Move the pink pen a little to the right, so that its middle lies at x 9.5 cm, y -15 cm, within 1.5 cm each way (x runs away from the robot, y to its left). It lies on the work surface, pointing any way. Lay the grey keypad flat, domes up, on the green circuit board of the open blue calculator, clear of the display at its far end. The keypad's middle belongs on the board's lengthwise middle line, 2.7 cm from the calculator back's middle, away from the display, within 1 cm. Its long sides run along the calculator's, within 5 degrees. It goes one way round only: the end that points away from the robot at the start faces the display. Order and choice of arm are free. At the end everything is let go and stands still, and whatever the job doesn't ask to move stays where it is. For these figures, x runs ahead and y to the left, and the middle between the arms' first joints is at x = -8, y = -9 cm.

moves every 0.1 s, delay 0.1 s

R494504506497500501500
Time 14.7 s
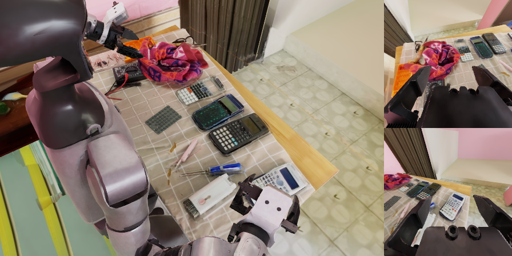C555 R539626304548529583586504449081e478632266 L460630413579559520526497403082e408626379

R488507512495500503500
R480511521491500504486
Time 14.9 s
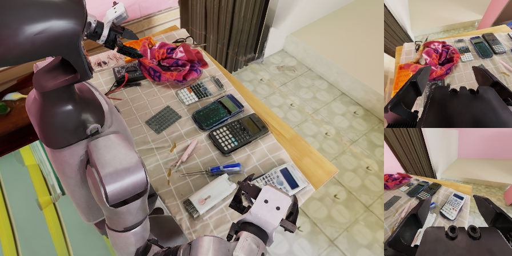C555 R538627305548531582586505449081e477632266 L460630413579559520526497403082e408626379

R476514526489500505486
R476514524490499505491
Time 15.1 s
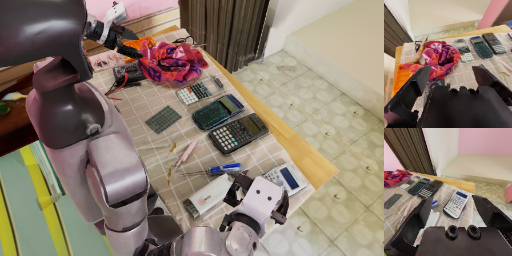C555 R534628308547536581585504448073e476633267 L460630413579559520526497403082e408626379

R475515525489499505489
R474516526489500506489
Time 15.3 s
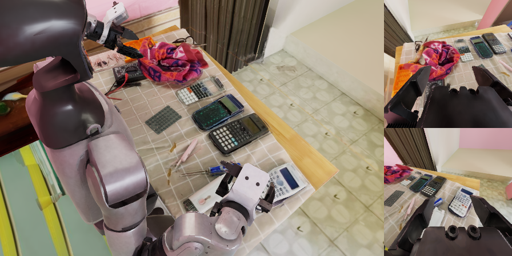C555 R530631312545543578586504449066e476633267 L460630413579559520526497403082e408626379

R476515524489500506493
R469516529491496508489
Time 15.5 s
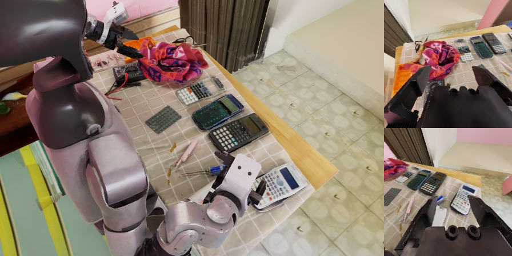C555 R528634315547550573584501446059e477632266 L460630413579559520526497403082e408626379

R467515532491496507490
R468514529491496506494
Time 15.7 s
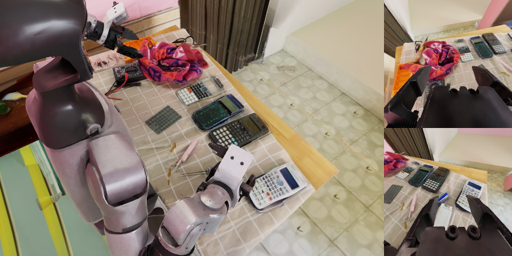C555 R524636320545555570584501445052e480630264 L460630413579559520526497403082e408626379

R465516527489495507489
R466520525488497509489
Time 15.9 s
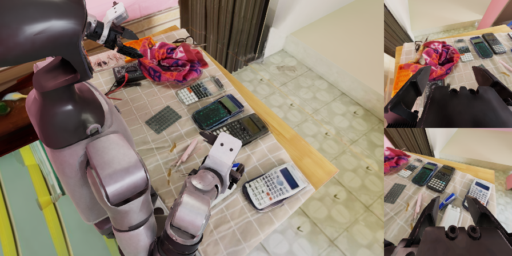C555 R519638325543560567585499447047e485630266 L460630413579559520526497403082e408626379

R470517526491499510493
R470519527492500511488e535482509
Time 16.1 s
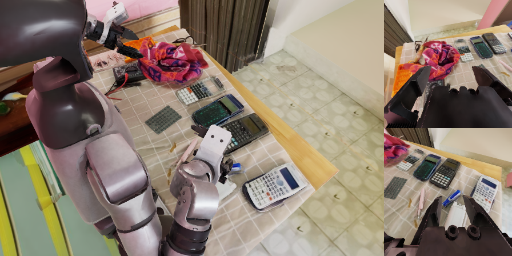C555 R515641329541566563586497448040e490627266 L460630413579559520526497403082e408626379

R470522526490500510489e542477518
R473521522490500509494
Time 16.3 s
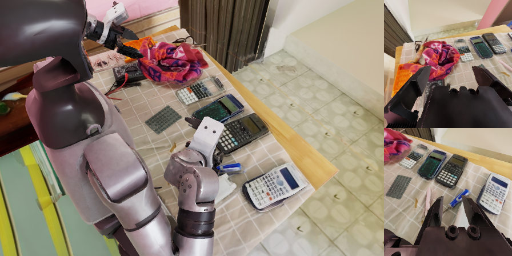C555 R510643334537570560586498449032e496624268 L460630413579559520526497403082e408626379

R474523520493501508500
R477523517496502506500e507511526
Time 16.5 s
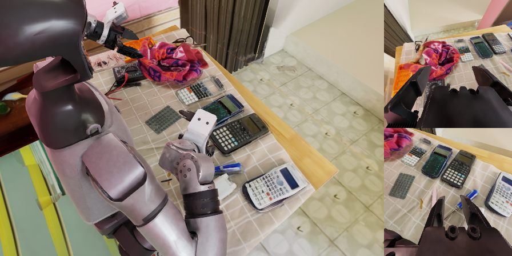C555 R506646338535574557586499450029e503621272 L460630413579559520526497403082e408626379

R482518517498501502500e502513523
R492511511
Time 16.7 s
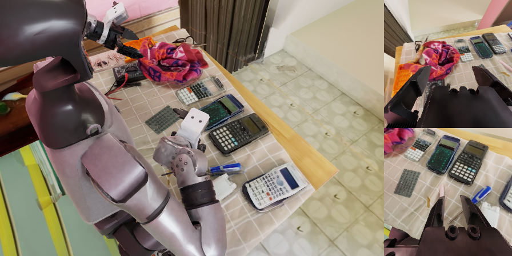C555 R501650341531577555586501449029e503624277 L460630413579559520526497403082e408626379

R492509510
R496507509
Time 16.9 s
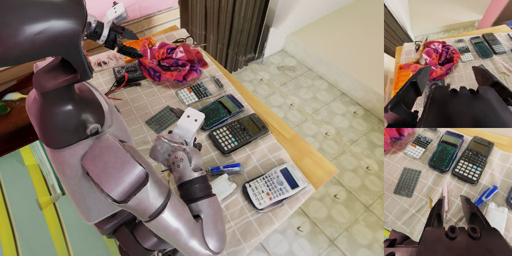C555 R499652343531578554586501449029e503625279 L460630413579559520526497403082e408626379

R497505510
R498504509
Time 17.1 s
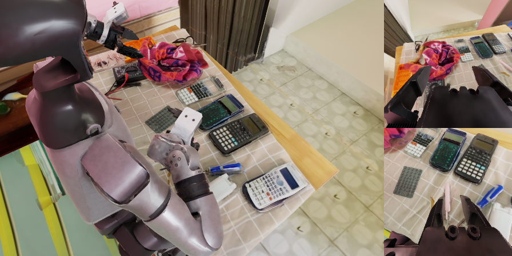C555 R498654344531578554586501449029e502627281 L460630413579559520526497403082e408626379

R498502508
R499501507e504499506
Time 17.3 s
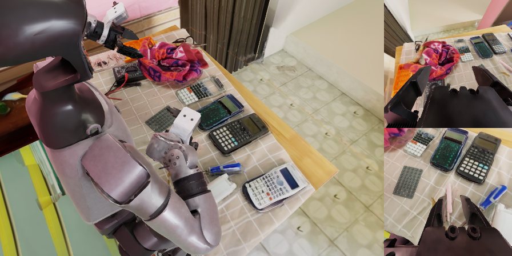C555 R497655346531578554586501449029e502628282 L460630413579559520526497403082e408626379

R500501506e504498506
R499502507
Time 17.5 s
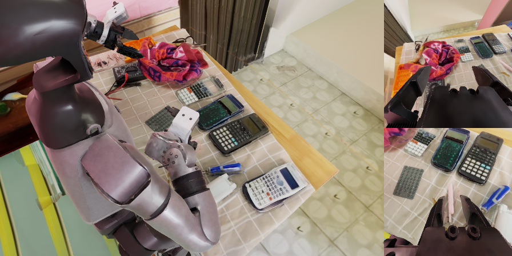C555 R497655346532578554586500449029e502628283 L460630413579559520526497403082e408626379

R498502506
R500499505
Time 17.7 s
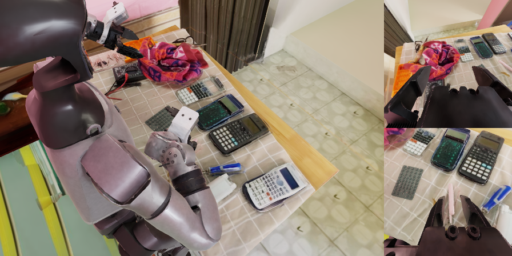C555 R496656347532578553586500449029e502628284 L460630413579559520526497403082e408626379

R501498504
R501497503
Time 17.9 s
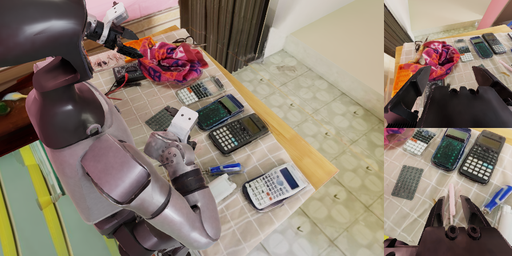C555 R496656347532578553586500449029e502628284 L460630413579559520526497403082e408626379

R501497503
R502497503
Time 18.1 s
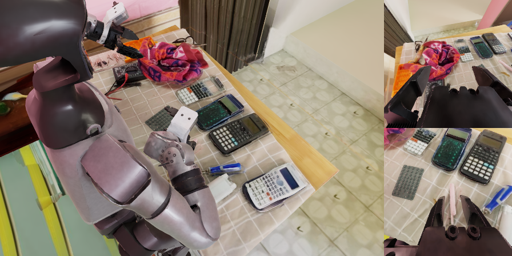C555 R496656347532578553586500449029e502628285 L460630413579559520526497403082e408626379

R502497503
R501497503
R501497503
R501497503
R501497503
R501497503
R502497502
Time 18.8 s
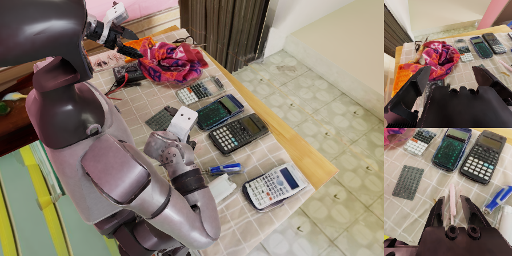C555 R496656347532578554586500449029e502628285 L460630413579559520526497403082e408626379

R501498502
R501498501
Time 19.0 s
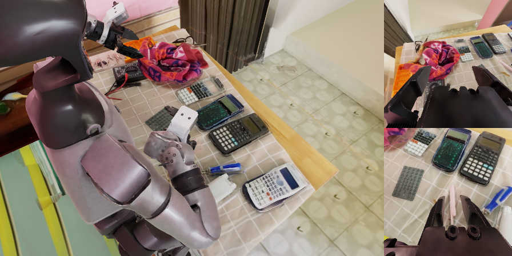C555 R496656348532578554586500449029e502628285 L460630413579559520526497403082e408626379

hold
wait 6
R500509501
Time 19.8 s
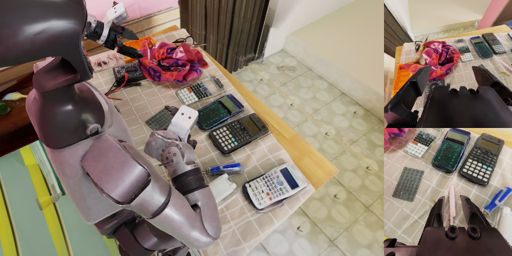C555 R497656348533577554586500449029e502628285 L460630413579559520526497403082e408626379

R501519502500499500500
R503525501
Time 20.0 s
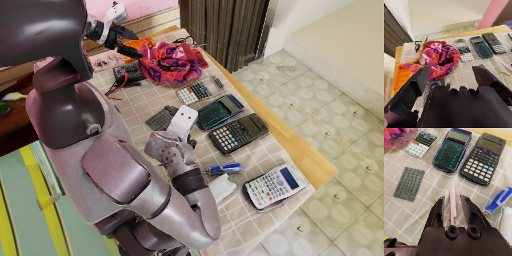C555 R496657348532577555586501449029e502628284 L460630413579559520526497403082e408626379

R503523502
R502515501
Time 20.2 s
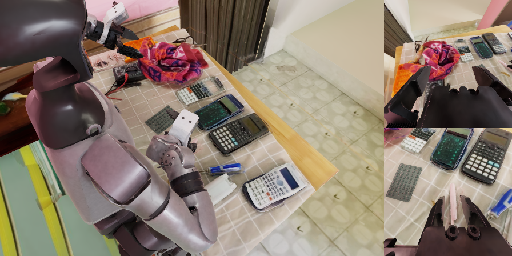C555 R497661349532577555586501449029e500629283 L460630413579559520526497403082e408626379

R501511500
R500508499
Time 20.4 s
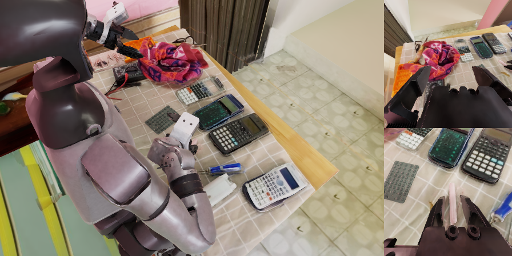C555 R497663349532577555586500449029e500630283 L460630413579559520526497403082e408626379

R499507499500500501494
R499504499500500500494
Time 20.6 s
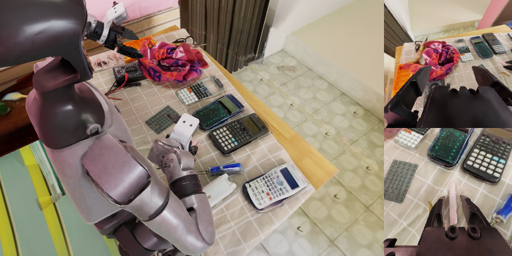C555 R497664349532577555586500449028e499630283 L460630413579559520526497403082e408626379

R499503499499500500488
R500502499499500500488
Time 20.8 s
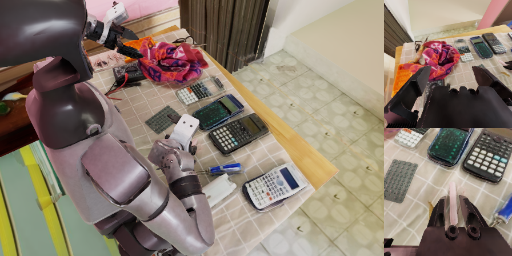C555 R497665349532577555586501449023e499630282 L460630413579559520526497403082e408626379

R499502499499500500489
R499502499499500500492
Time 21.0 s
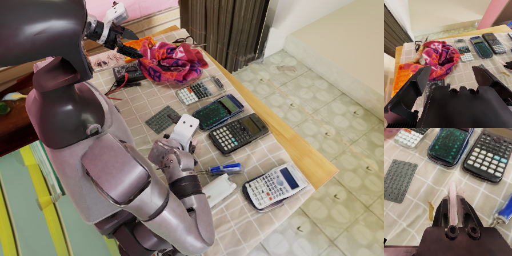C555 R497665349532577555586501449014e499630282 L460630413579559520526497403082e408626379

R499502499499500500493
R499502499499499500495
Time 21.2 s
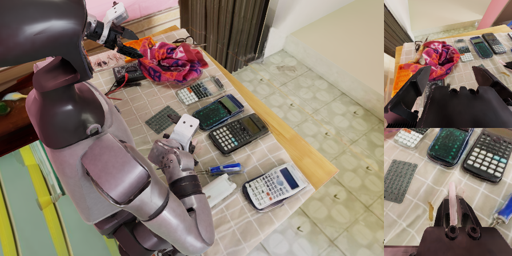C555 R497665349532577555586500449012e499630282 L460630413579559520526497403082e408626379

R499502499499499501495
R499498499499499501504
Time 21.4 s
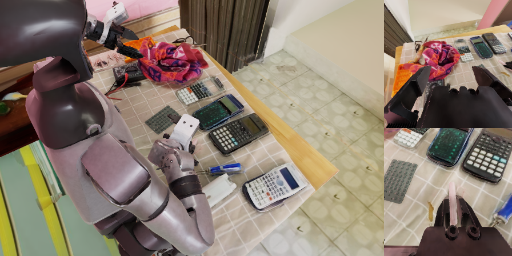C555 R497665349532577555586500449012e499630282 L460630413579559520526497403082e408626379

R499494499
R498488500
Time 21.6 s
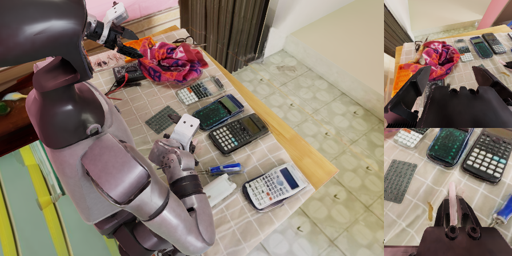C555 R498664349532577555586500449012e500630283 L460630413579559520526497403082e408626379

R498483500
R498488499
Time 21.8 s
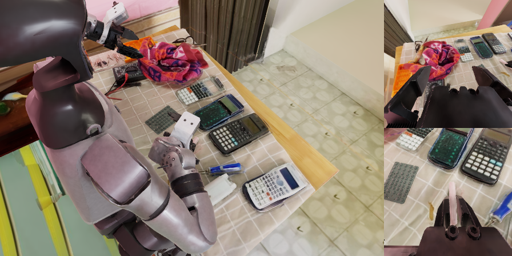C555 R498662349532577555586500449012e501629283 L460630413579559520526497403082e408626379

R497495499
R498500498
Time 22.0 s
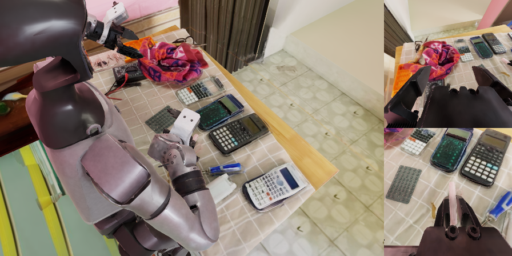C555 R498660349532577555586500450012e501629284 L460630413579559520526497403082e408626379

hold
hold
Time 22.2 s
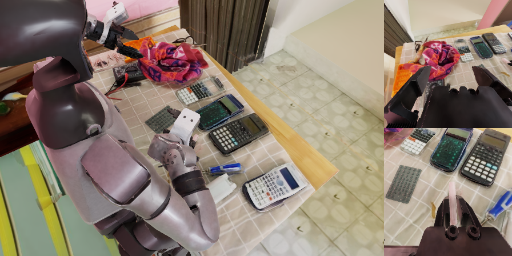C555 R498659349532577555586500450012e501629284 L460630413579559520526497403082e408626379

hold
hold
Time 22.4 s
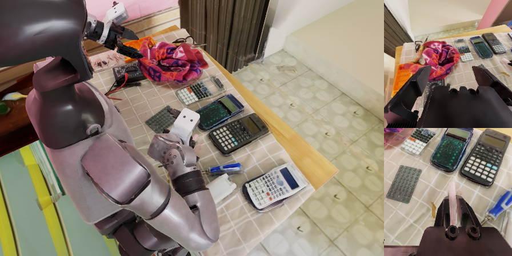C555 R497659349532577555586500450012e501629284 L460630413579559520526497403082e408626379

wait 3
R502500494502504502500
R504500487503509503500
R506501485504512504500
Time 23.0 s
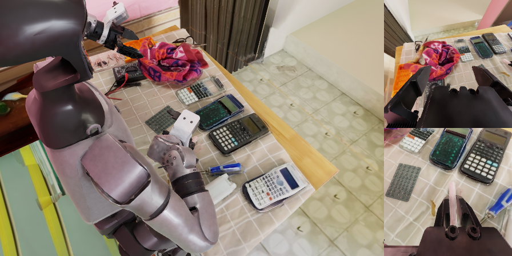C555 R497660347531578554585502448012e501629282 L460630413579559520526497403082e408626379

R506500489505511503500
R506500491505509503500
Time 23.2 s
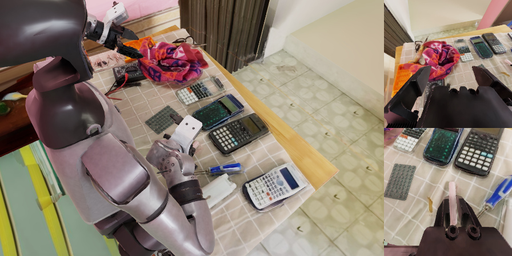C555 R498661344532579552581505442012e499629278 L460630413579559520526497403082e408626379

R505502495504505501500
R504504499503502500500
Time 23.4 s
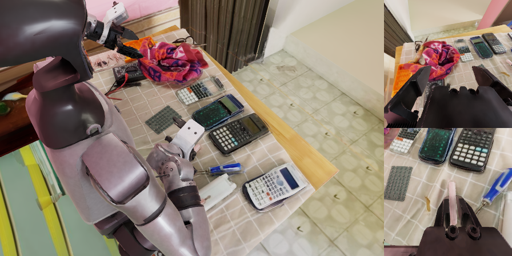C555 R498661342533578552578508438012e497629276 L460630413579559520526497403082e408626379

R502506500
R503509499
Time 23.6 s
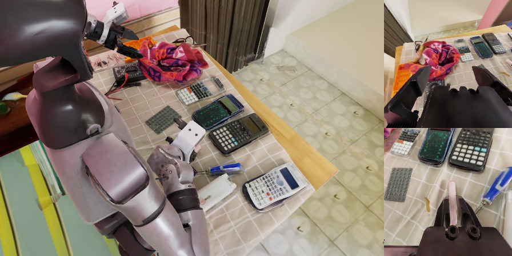C555 R499662342533577554578510438012e497628275 L460630413579559520526497403082e408626379

R502508499
R502508499
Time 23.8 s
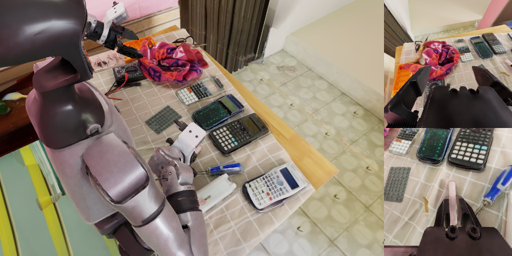C555 R499663342533577554577510438012e496628274 L460630413579559520526497403082e408626379

R501505499
R500503499
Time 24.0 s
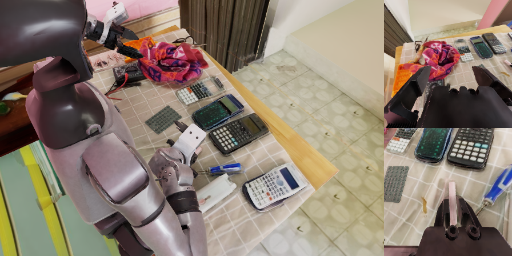C555 R499664342534577554577510438012e496628274 L460630413579559520526497403082e408626379

hold
hold
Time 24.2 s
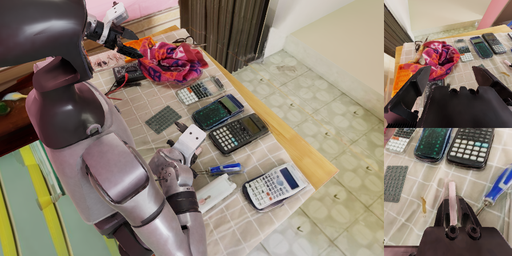C555 R499664342534577554577510437012e496629274 L460630413579559520526497403082e408626379

R501501500499500499515 L503506492500502501500
R501501500499500499515 L506513485500503502500
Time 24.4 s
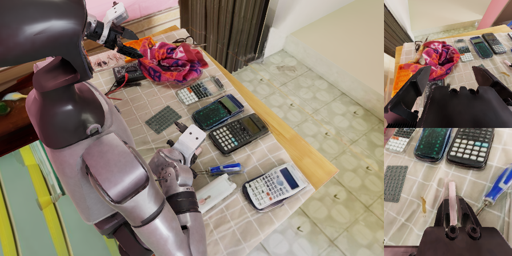C555 R499664342534577554577510438013e496629274 L460630413579559519526497403082e408627379

R501501500500500499511 L509520475501505503500
L511524471501506504500
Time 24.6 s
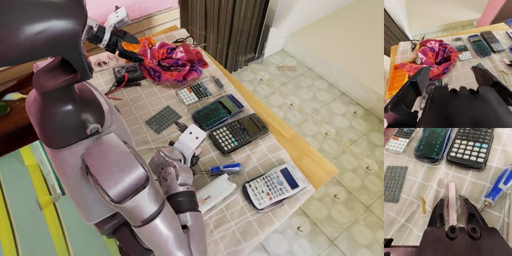C555 R499664342534577554577509437025e496629274 L461632409579559517523497403082e408628377

L510523472502506504500
R501497500 L511522471502506504500
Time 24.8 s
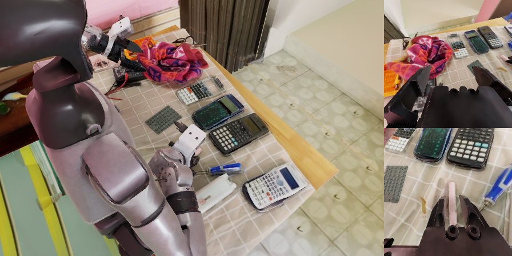C555 R499664342534577554578509438025e496629274 L463637404578561514520497402082e408631374

R501493499 L512523470502506504500
R501490500 L513522470502506504500
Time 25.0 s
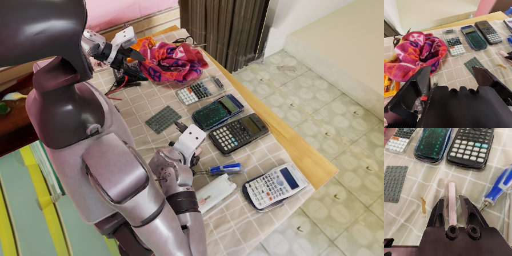C555 R499664342535577554577509437025e496628274 L464641399577563512517498402082e408633371

R504481498 L513521470502502504500
R508473496 L514522471500500503500
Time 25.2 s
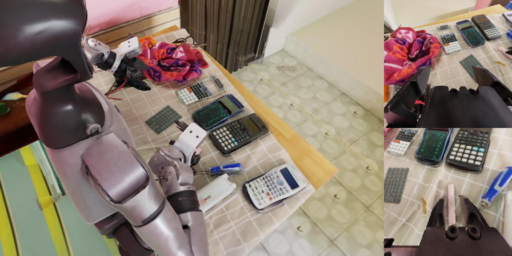C555 R500662342535577554577509437025e497628274 L466645394575565510515499401082e408635368

R506479496 L509514478500498503500
R512483492501494499521 L508511482501492503500e486488508
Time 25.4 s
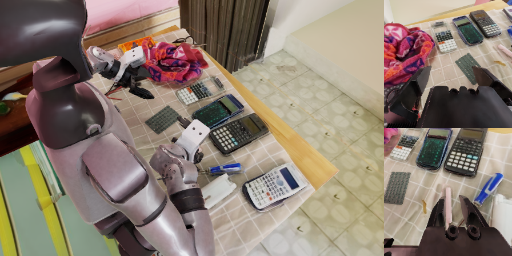C555 R502658341536576554577508437025e499626273 L468649390574566511516499401082e408636366

R521484486501490496522 L508508479500487503500e493493508
R520486487501491496513 L507506475497490501500
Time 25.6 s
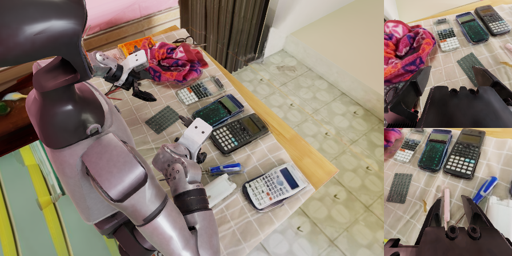C555 R504655339535576555580507440039e501622271 L469651390572567518522503402082e407635366

R517485490503491497520 L506508473496489502500
R518487490504490497518 L506509479498488502500
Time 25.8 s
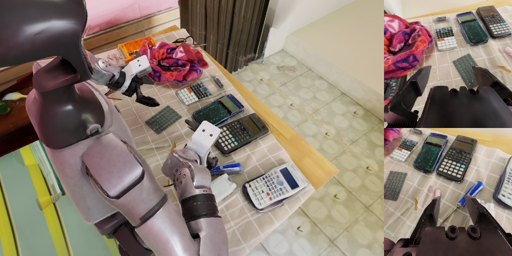C555 R508653336533575557583505445050e503614266 L471652387570568523530502404082e408635366

R523487487502491495511 L507509479497491502500
R522486493504493495514 L505509483498491503500
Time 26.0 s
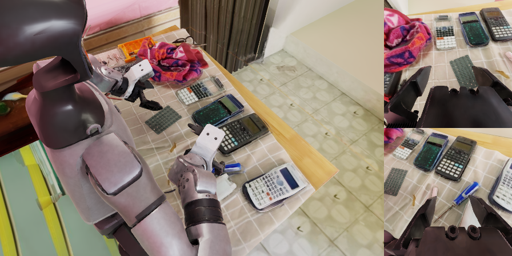C555 R510652333530575559586504450063e502609263 L472653384567568528537501407082e412639363

R520488495504495496514e494481490 L505508484499492502500e503503492
R518490494503496496508e494485491 L507506483498493501500e500501493
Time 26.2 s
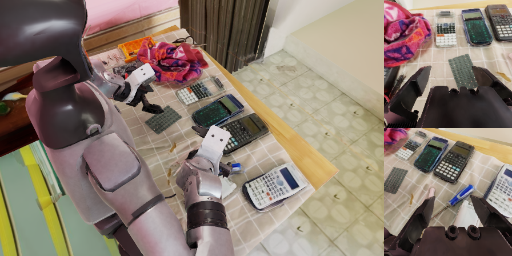C555 R513650331529574561589504454072e501604260 L473654382564570532543502410082e414640360

R517490496502497496500 L506504488499494501500
R514492497501498496500 L506502491499496499500
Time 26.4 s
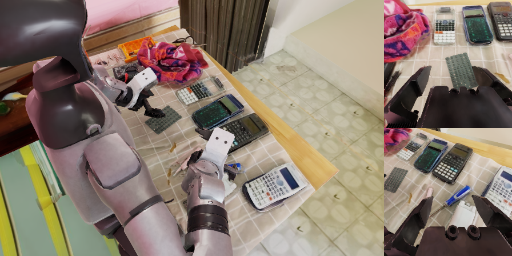C555 R515649330528573563590504456076e500602259 L473656380561571535547503412082e414640359

R511493498501499497505 L505502489498497499500
R510495498501499497505 L503502492500496500500e498499500
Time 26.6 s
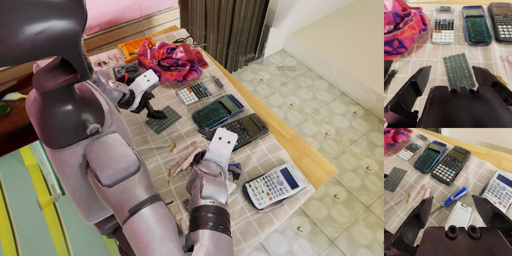C555 R516648330527572564591503458077e500600258 L474656379560571536550502413082e415641358

R510495497501499497500 L505502490499495500500e498499503
R510496497501499497500 L505503490499495500500
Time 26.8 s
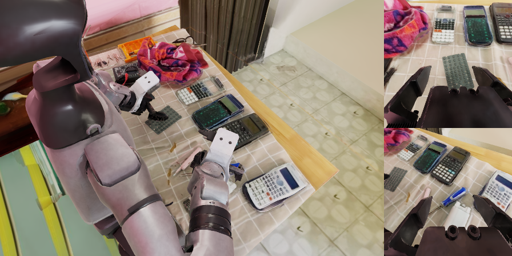C555 R517648330527572564591503459080e500599258 L474657378559571538552502415082e415641358

R509496498 L505503490498495499500
R508496500 L504502492499497500500
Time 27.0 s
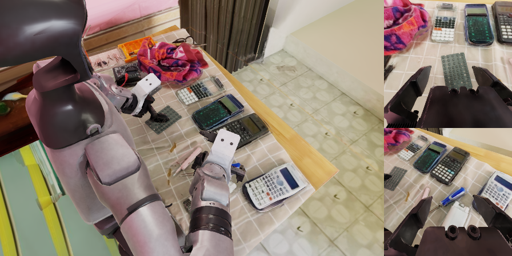C555 R518648329527571565592502460080e500598257 L475657377557572540555502417082e415641358

R507497500 L502501494
R506498499 L502500495
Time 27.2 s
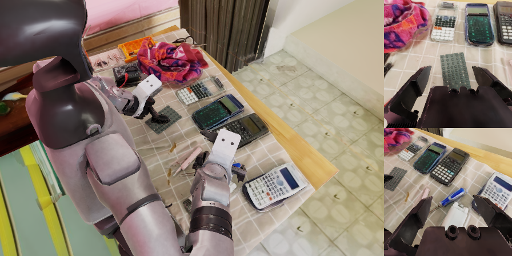C555 R518647329527571565592502460080e500598257 L475658376556572541557502418082e415641357

R506498499 L502499496
R506498499 L502499496
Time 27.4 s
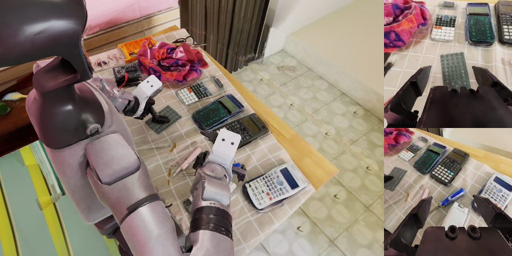C555 R518647329527571565592502460080e500598257 L475658376555572542558503418082e416642356

R506498499 L502499495
R506498499 L502499495
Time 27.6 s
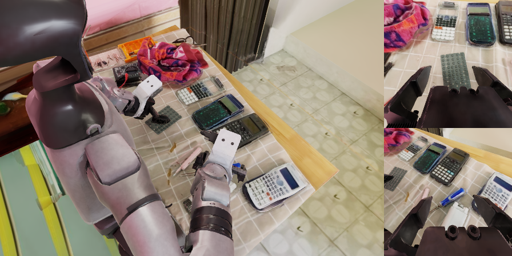C555 R518647329527571565592502460080e500597257 L475658376555572542558503419082e416642357

R506498499 L502499495
R506498499 L502499495
R506498499 L502499496
R504498500 L502499496
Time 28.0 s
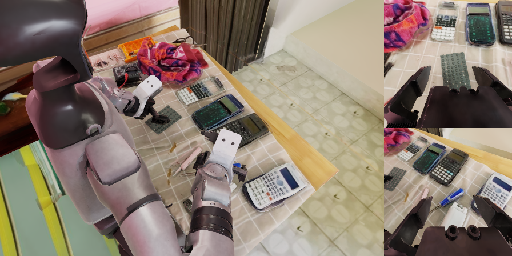C555 R519647329527571565592502460080e500597257 L475658376555572542558503418082e416642356

R502499500 L502499496
L502499496
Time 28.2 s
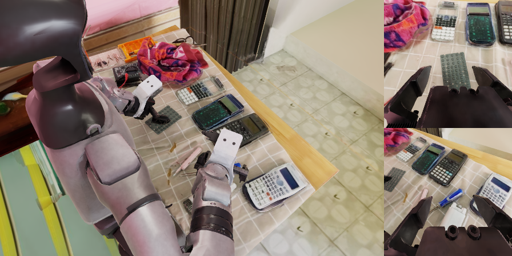C555 R519647329528570565591501460080e500597257 L475658376555572542558503418082e416642356

L502499496
L502499496
L502499496
L501499497
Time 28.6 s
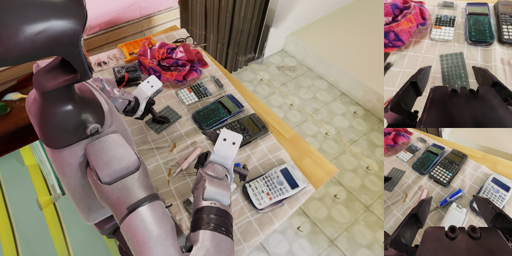C555 R519647329528570565591501460080e500597257 L476658375556572541557502418082e416642356

L501499498
hold
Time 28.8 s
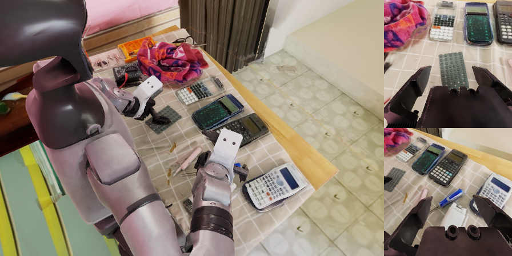C555 R519647329528570565591501460080e500597257 L476658375556572541557502418082e416642356

hold
L502502500
L503504501
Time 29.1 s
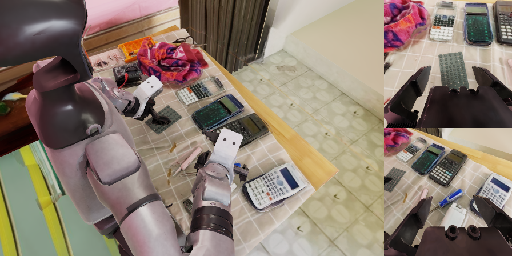C555 R519647329528570565591501459080e500597257 L476658375556572541557502418082e416642356

L503505503
L502506504500500500500
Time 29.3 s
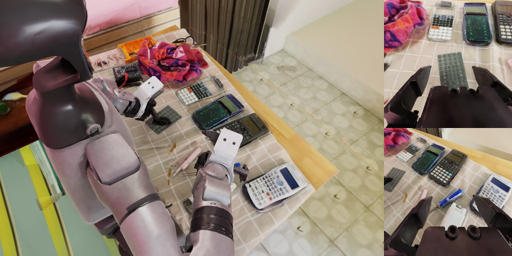C555 R519647329528570565591501459080e500597257 L477658375557572540557501418082e416642356

L502507504e494497508
L502506503e494497509
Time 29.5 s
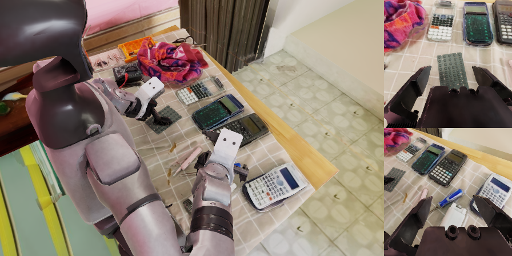C555 R519647329528570565591501459080e500597257 L477659375557572540556501417082e416641357

L503506502500501500500
L503506502
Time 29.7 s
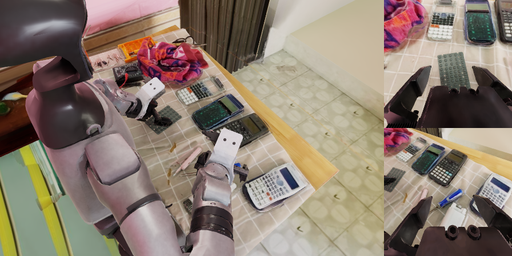C555 R519647329528570565591501459080e500597257 L477661376557572540556502417082e415641358

L502506504
L501507503
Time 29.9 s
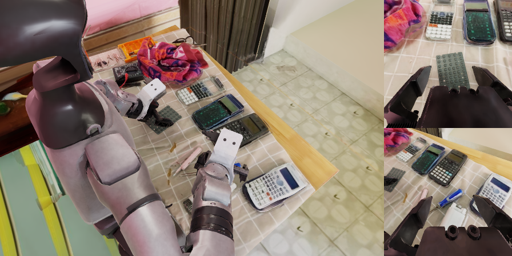C555 R519647329528570565591501459080e500597257 L478662376557572539555501416082e414640359

L500507502
L500507502
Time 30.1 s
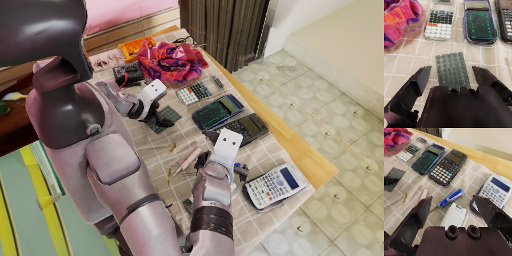C555 R519647329528570565591501459080e500597257 L478663376558572539555501416082e414640359

L500505502
L500505502
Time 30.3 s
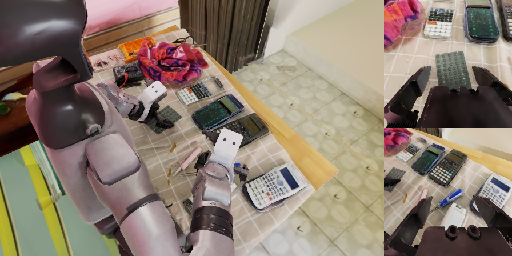C555 R519647329528570565591501459080e500597257 L478664376558572539555501416082e413640359

L499505502
L499506502
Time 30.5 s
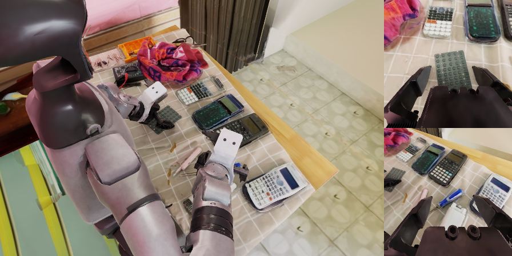C555 R519647329528570565591501459080e500597257 L478665376558572539555501417082e413640359

L499505502
L498506502e495497505
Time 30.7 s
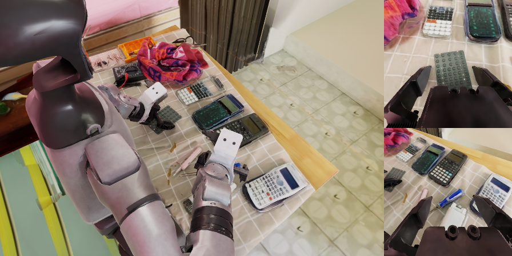C555 R519647329528570565591501459080e500597257 L479665376558571539555500417082e412640359

L500500500500500500500
L500500500
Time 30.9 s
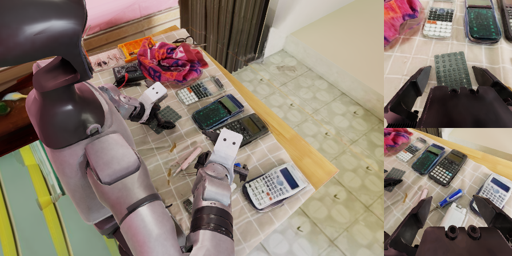C555 R519647329528570565591501459080e500597257 L479665376559571539555500417082e412639360

L499499500
hold
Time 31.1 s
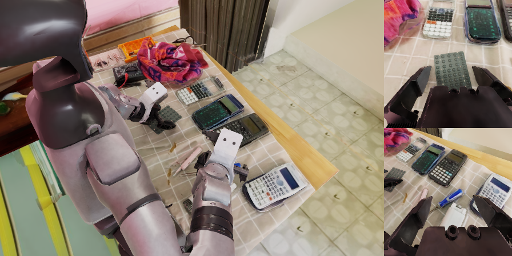C555 R519647329528570565591501459080e500597257 L479665376559571539555500417082e412639360

hold
hold
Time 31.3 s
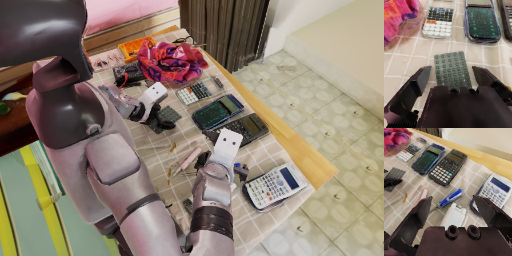C555 R519647329528570565591501459080e500597257 L479665376558571539555500417082e412639361

hold
L500500501501500500495
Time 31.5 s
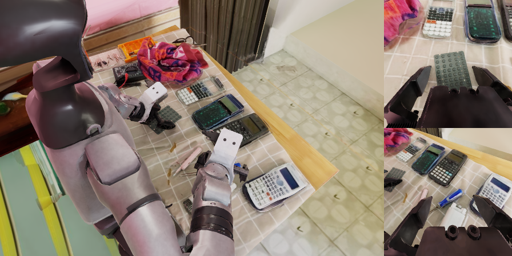C555 R519647329528570565591501459080e500597257 L479665376558571539555500417082e412639361

L500500500501500499495
L500500500501500499494
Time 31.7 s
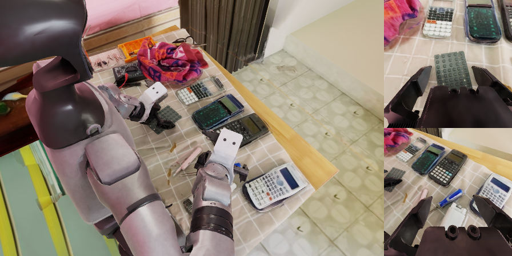C555 R519647329528570565591501459080e500597257 L479665376558571539555500417079e412639361

L500500500501500500494
L500500500500500500494
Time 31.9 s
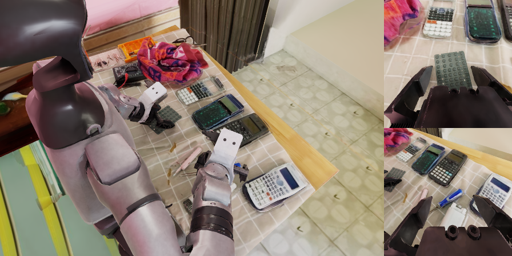C555 R519647329528570565591501459080e500597257 L479665376559571539555500417075e412639360

L500500500500500500494
L500500501500500500494
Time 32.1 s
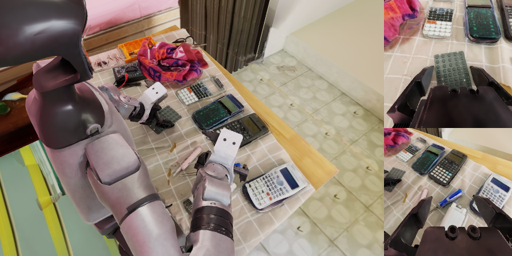C555 R519647329528570565591501459080e500597257 L479665376559571539555500417071e412639360

L500500501500500500494
L500500501500500500494
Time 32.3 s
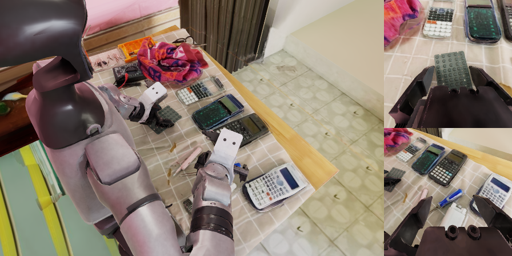C555 R519647329528570565591501459080e500597257 L479665376559571539555500417069e412639360

L500500500500500500495
L500500500500500500495
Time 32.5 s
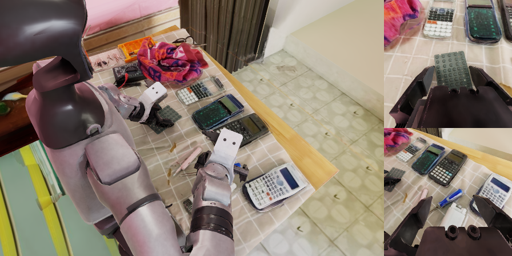C555 R519647329528570565591501459080e500597257 L479665376559571539555500417068e412639360

L500495500500500500507
L500491500
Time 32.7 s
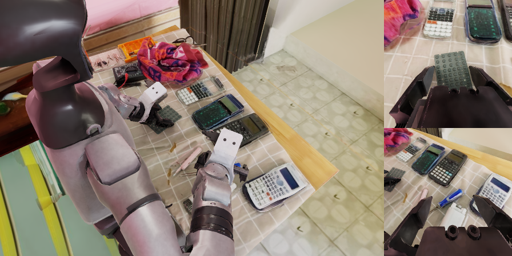C555 R519647329528570565591501459080e500597257 L479665376558571539555500417068e412639361

L500483500
L500479499
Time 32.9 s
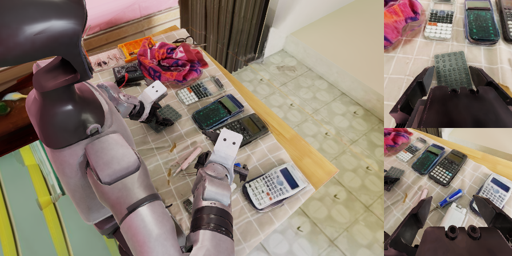C555 R519647329528570565591501459080e500597257 L479663377558571539555501417068e413640361

L500485499
L500493499
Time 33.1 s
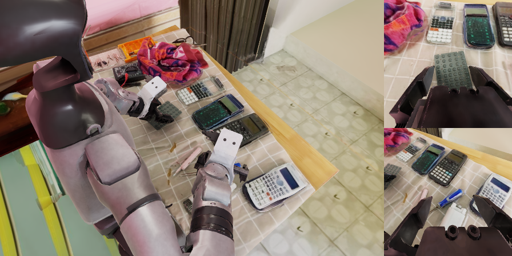C555 R519647329528570565591501459080e500597257 L479659377559571539556500417068e415640361

L499499500
hold
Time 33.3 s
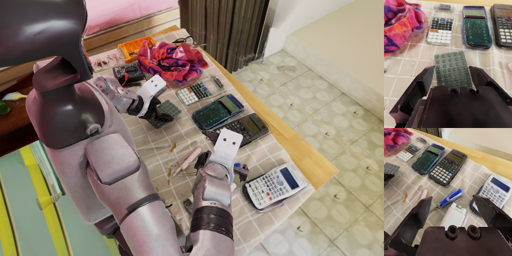C555 R519647329528570565591501459080e500597257 L479659377559571539555500417068e416640361

hold
hold
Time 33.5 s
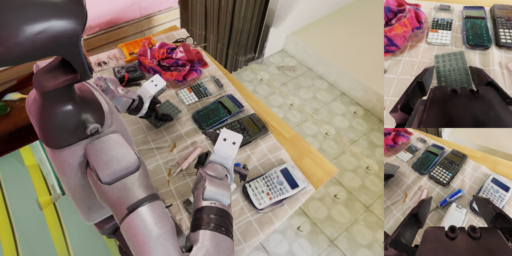C555 R519647329528570565591501459080e500597257 L479658377559571539555500417068e416640361

L507499500
L513497500500502500500
L526497500500505501500
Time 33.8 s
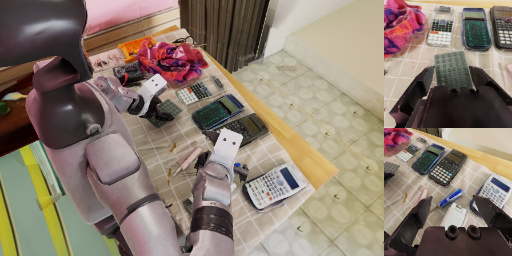C555 R519647329528570565591501459080e500597257 L480658377559570540555500417068e417641362

L533497500500507502500
L524500499499505502500
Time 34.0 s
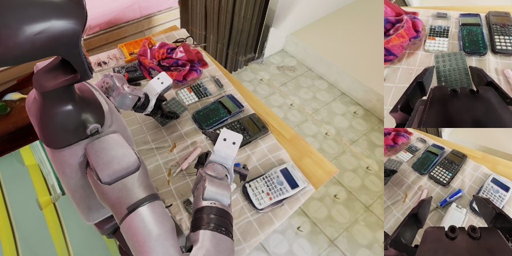C555 R519647329528570565591501459080e500597257 L485656377561569538553501415068e422641364

L524503499499505502500
L530503501499505502500
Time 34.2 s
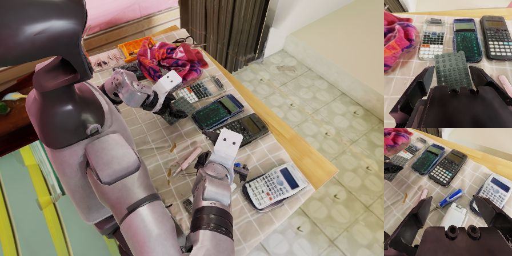C555 R519647329528570565591501459080e500597257 L490656378562570536550501413068e429641366

L526501501500504501500
L524504502500503502500
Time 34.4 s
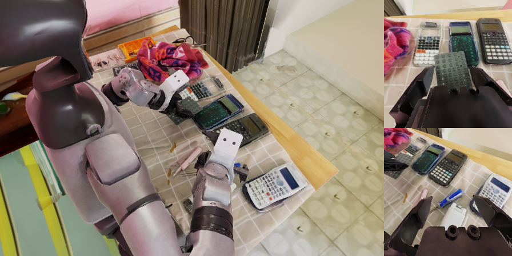C555 R519647329528570565591501459080e500597257 L496655378563570534547500412068e432641368

L526504502500504501500
L526502503500503501500
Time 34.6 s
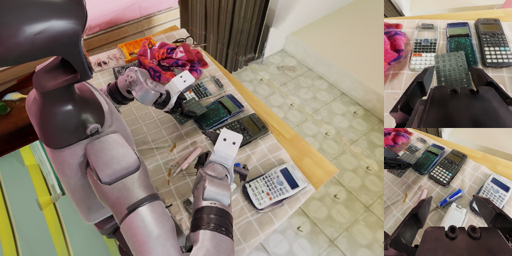C555 R519647329528570565591501459080e500597257 L499656378563571532545500411068e436640369

L522504503500502501500
L519504502500502500500
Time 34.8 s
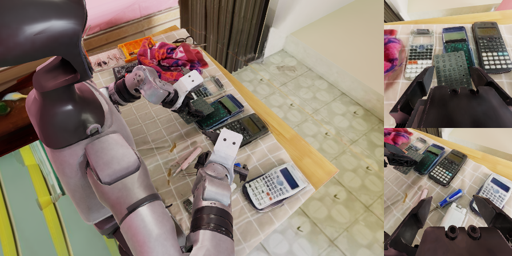C555 R519647329528570565591501459080e500597257 L504656378563571530543500410068e440639370

L519502502
L515501502
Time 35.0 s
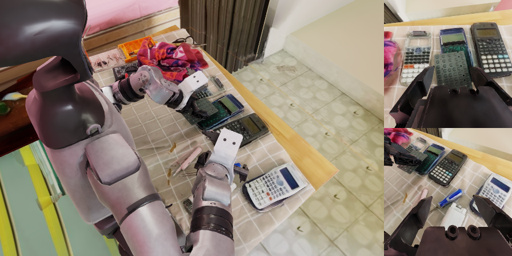C555 R519647329528570565591501459080e500597257 L507657378564571529541500409068e442638371

L513500503501501500500
L511500503
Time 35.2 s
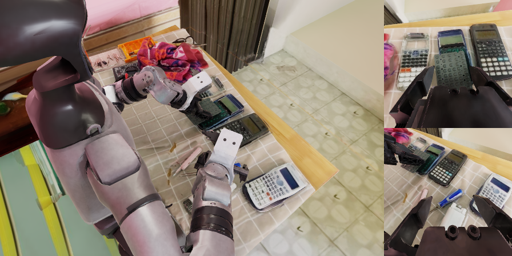C555 R519647329528570565591501459080e500597257 L509658378564572529541500409068e443638371

L511500502
L510500502500500499500
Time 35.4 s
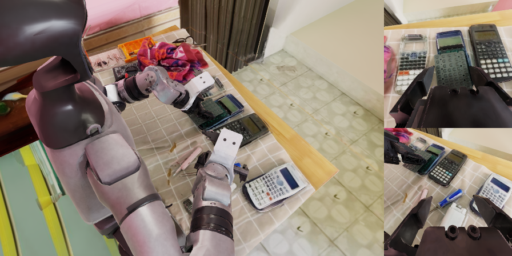C555 R519647329528570565591501459080e500597257 L510658378564572528540501408068e444637372

L510499502
L509498502501501499500
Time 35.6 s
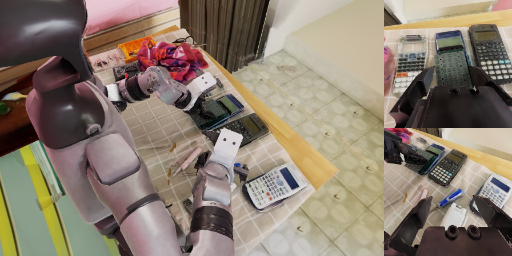C555 R519647329528570565591501459080e500597257 L512659378564572528540500408068e445637372

L509498502
L507497502
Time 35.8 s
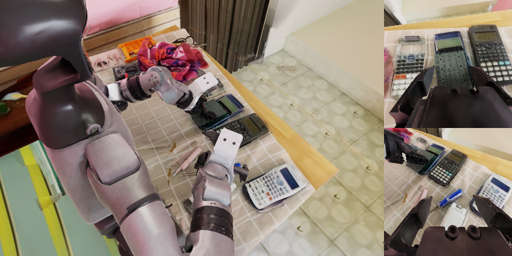C555 R519647329528570565591501459080e500597257 L513659378564572527539500408068e446636372

L505497503
L504496502
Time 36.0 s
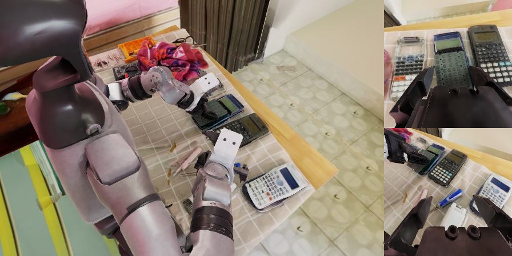C555 R519647329528570565591501459080e500597257 L513659379564572527539501408068e446636372

L504496502
L504496502
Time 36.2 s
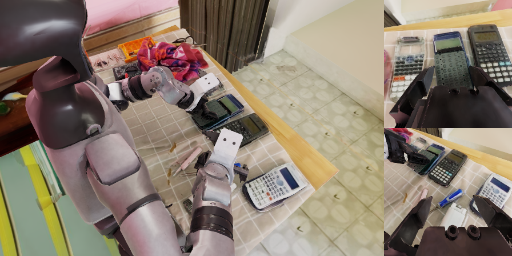C555 R519647329528570565591501459080e500597257 L513659379563572527539501408068e446636372

L504496502
L504496502
L504495502
L502497502
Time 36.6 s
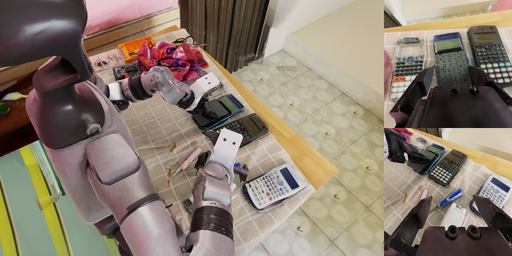C555 R519647329528570565591501459080e500597257 L514659379564572528539501408068e447636372

L501498501
L501498501
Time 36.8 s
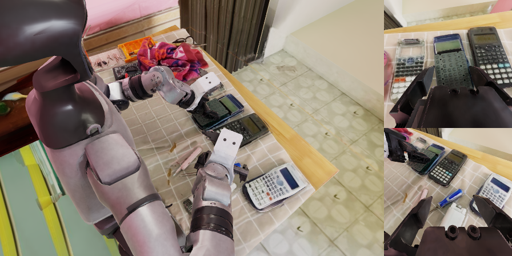C555 R519647329528570565591501459080e500597257 L514659379564572528539501408068e447636372

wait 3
L501501500
L501504499
L501506499
L501508499500499501500
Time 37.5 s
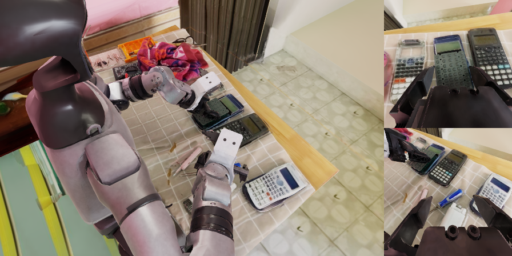C555 R519647329528570565591501459080e500597257 L514659379565571528539501408068e447636372

L500509499
L500507499
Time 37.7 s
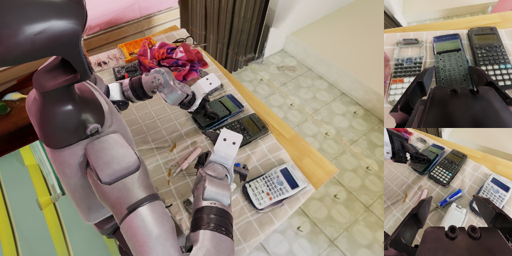C555 R519647329528570565591501459080e500597257 L515660379564571528539501408068e447636372

L500506499
L499505500
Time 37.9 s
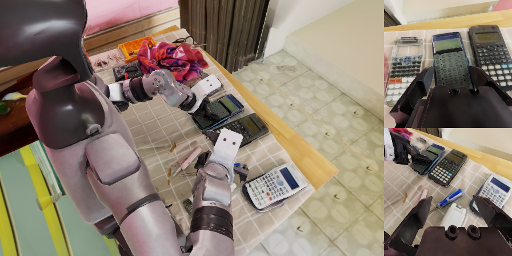C555 R519647329528570565591501459080e500597257 L515661379564571528540501408068e447636372

L499504500
L499504500
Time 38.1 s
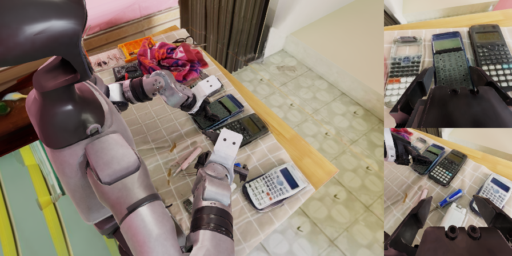C555 R519647329528570565591501459080e500597257 L515661378564571528540501408068e447636372

L499503500500500500514
L499503500500500500508
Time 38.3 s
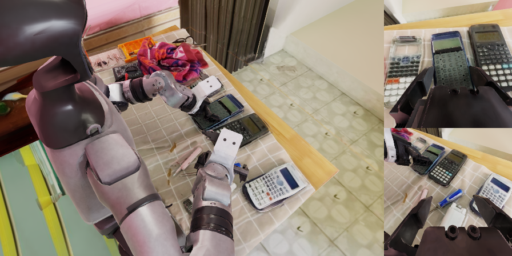C555 R519647329528570565591501459080e500597257 L515662378564571528539501408070e447636372

L499502500
hold
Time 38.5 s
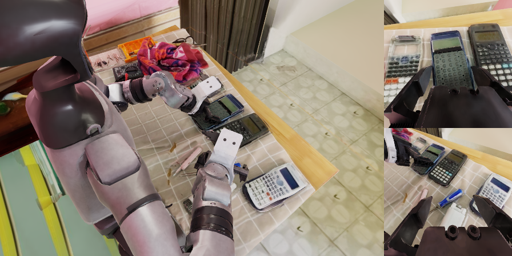C555 R519647329528570565591501459080e500597257 L515662378564571528539500408077e446636372

L499501500
L499501500
L499501500
L499502500
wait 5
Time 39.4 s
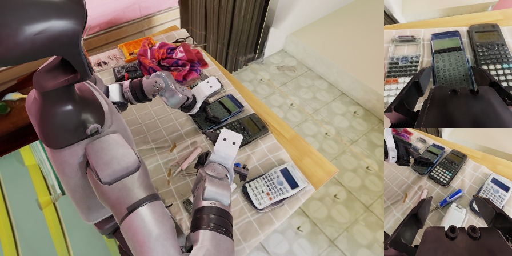C555 R519647329528570565591501459080e500597257 L515662378564571528539500408077e446636372

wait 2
L499494500
L499487500
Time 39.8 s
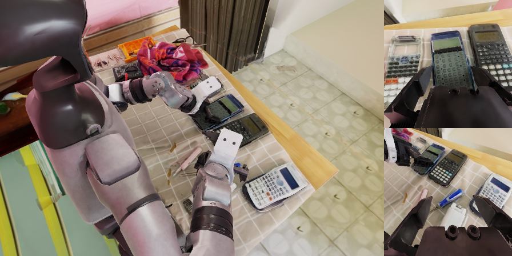C555 R519647329528570565591501459080e500597257 L515662378564571528539501408077e446636372

L494476499501502498500
L491467497501505494500
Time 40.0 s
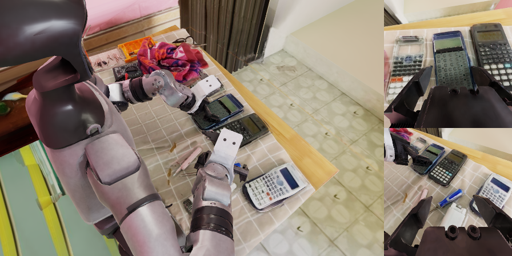C555 R519647329528570565591501459080e500597257 L514660379563572529540502408077e446636372

L483465495503509489500
L476467495504511487500
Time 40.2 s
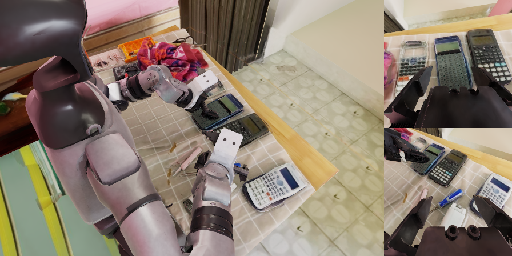C555 R519647329528570565591501459080e500597257 L512655379567569528537502407077e445636373

L480473495504510488505
L488477493502508490505
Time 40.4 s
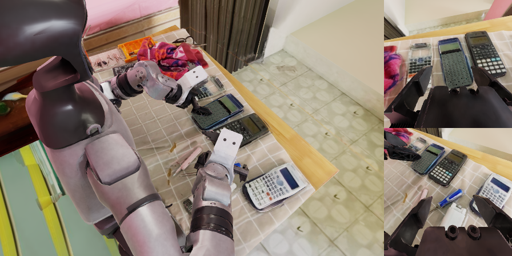C555 R519647329528570565591501459080e500597257 L507651379572564527533503405077e440637374

L496486496501505494500
L499493497500502497500
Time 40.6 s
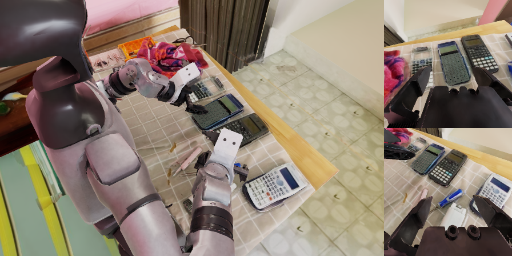C555 R519647329528570565591501459080e500597257 L505648378576560524529503404080e437637375

L500497499
L500498499
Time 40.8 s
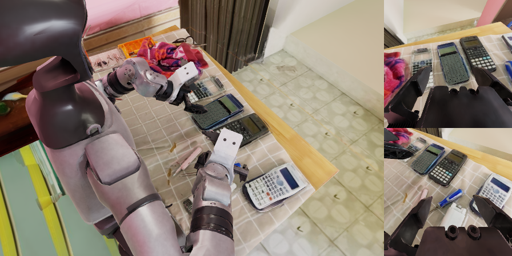C555 R519647329528570565591501459080e500597257 L505647377577559523527502404081e436637375

L500498499
hold
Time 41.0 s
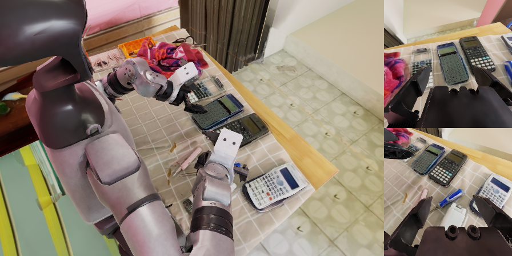C555 R519647329528570565591501459080e500597257 L505647377578559523527502404081e436637375

hold
hold
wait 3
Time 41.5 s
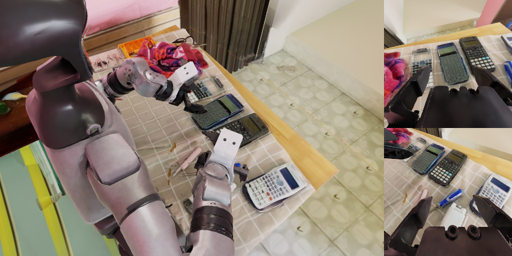C555 R519647329528570565591501459080e500597257 L505647377578559523527502404081e436637375

hold
hold
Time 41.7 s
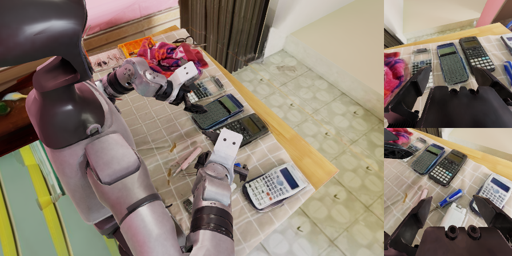C555 R519647329528570565591501459080e500597257 L505646377578559523527502404081e436637375

hold
hold
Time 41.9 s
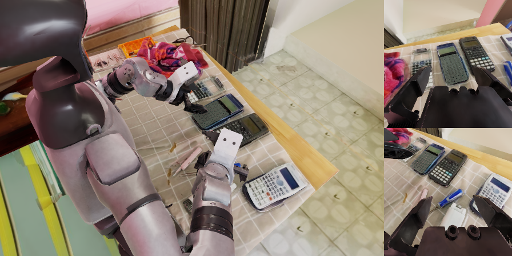C555 R519647329528570565591501459080e500597257 L505646377578558523527502404081e436637375

hold
hold
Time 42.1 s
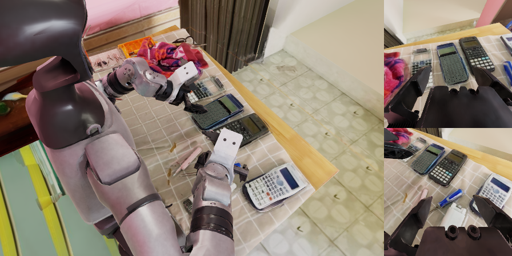C555 R519647329528570565591501459080e500597257 L505646377578558523527502404081e436637375

hold
hold
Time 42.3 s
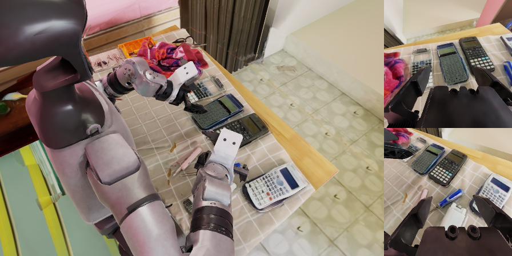C555 R519647329528570565591501459080e500597257 L505646377578558523527502404081e436637375

done
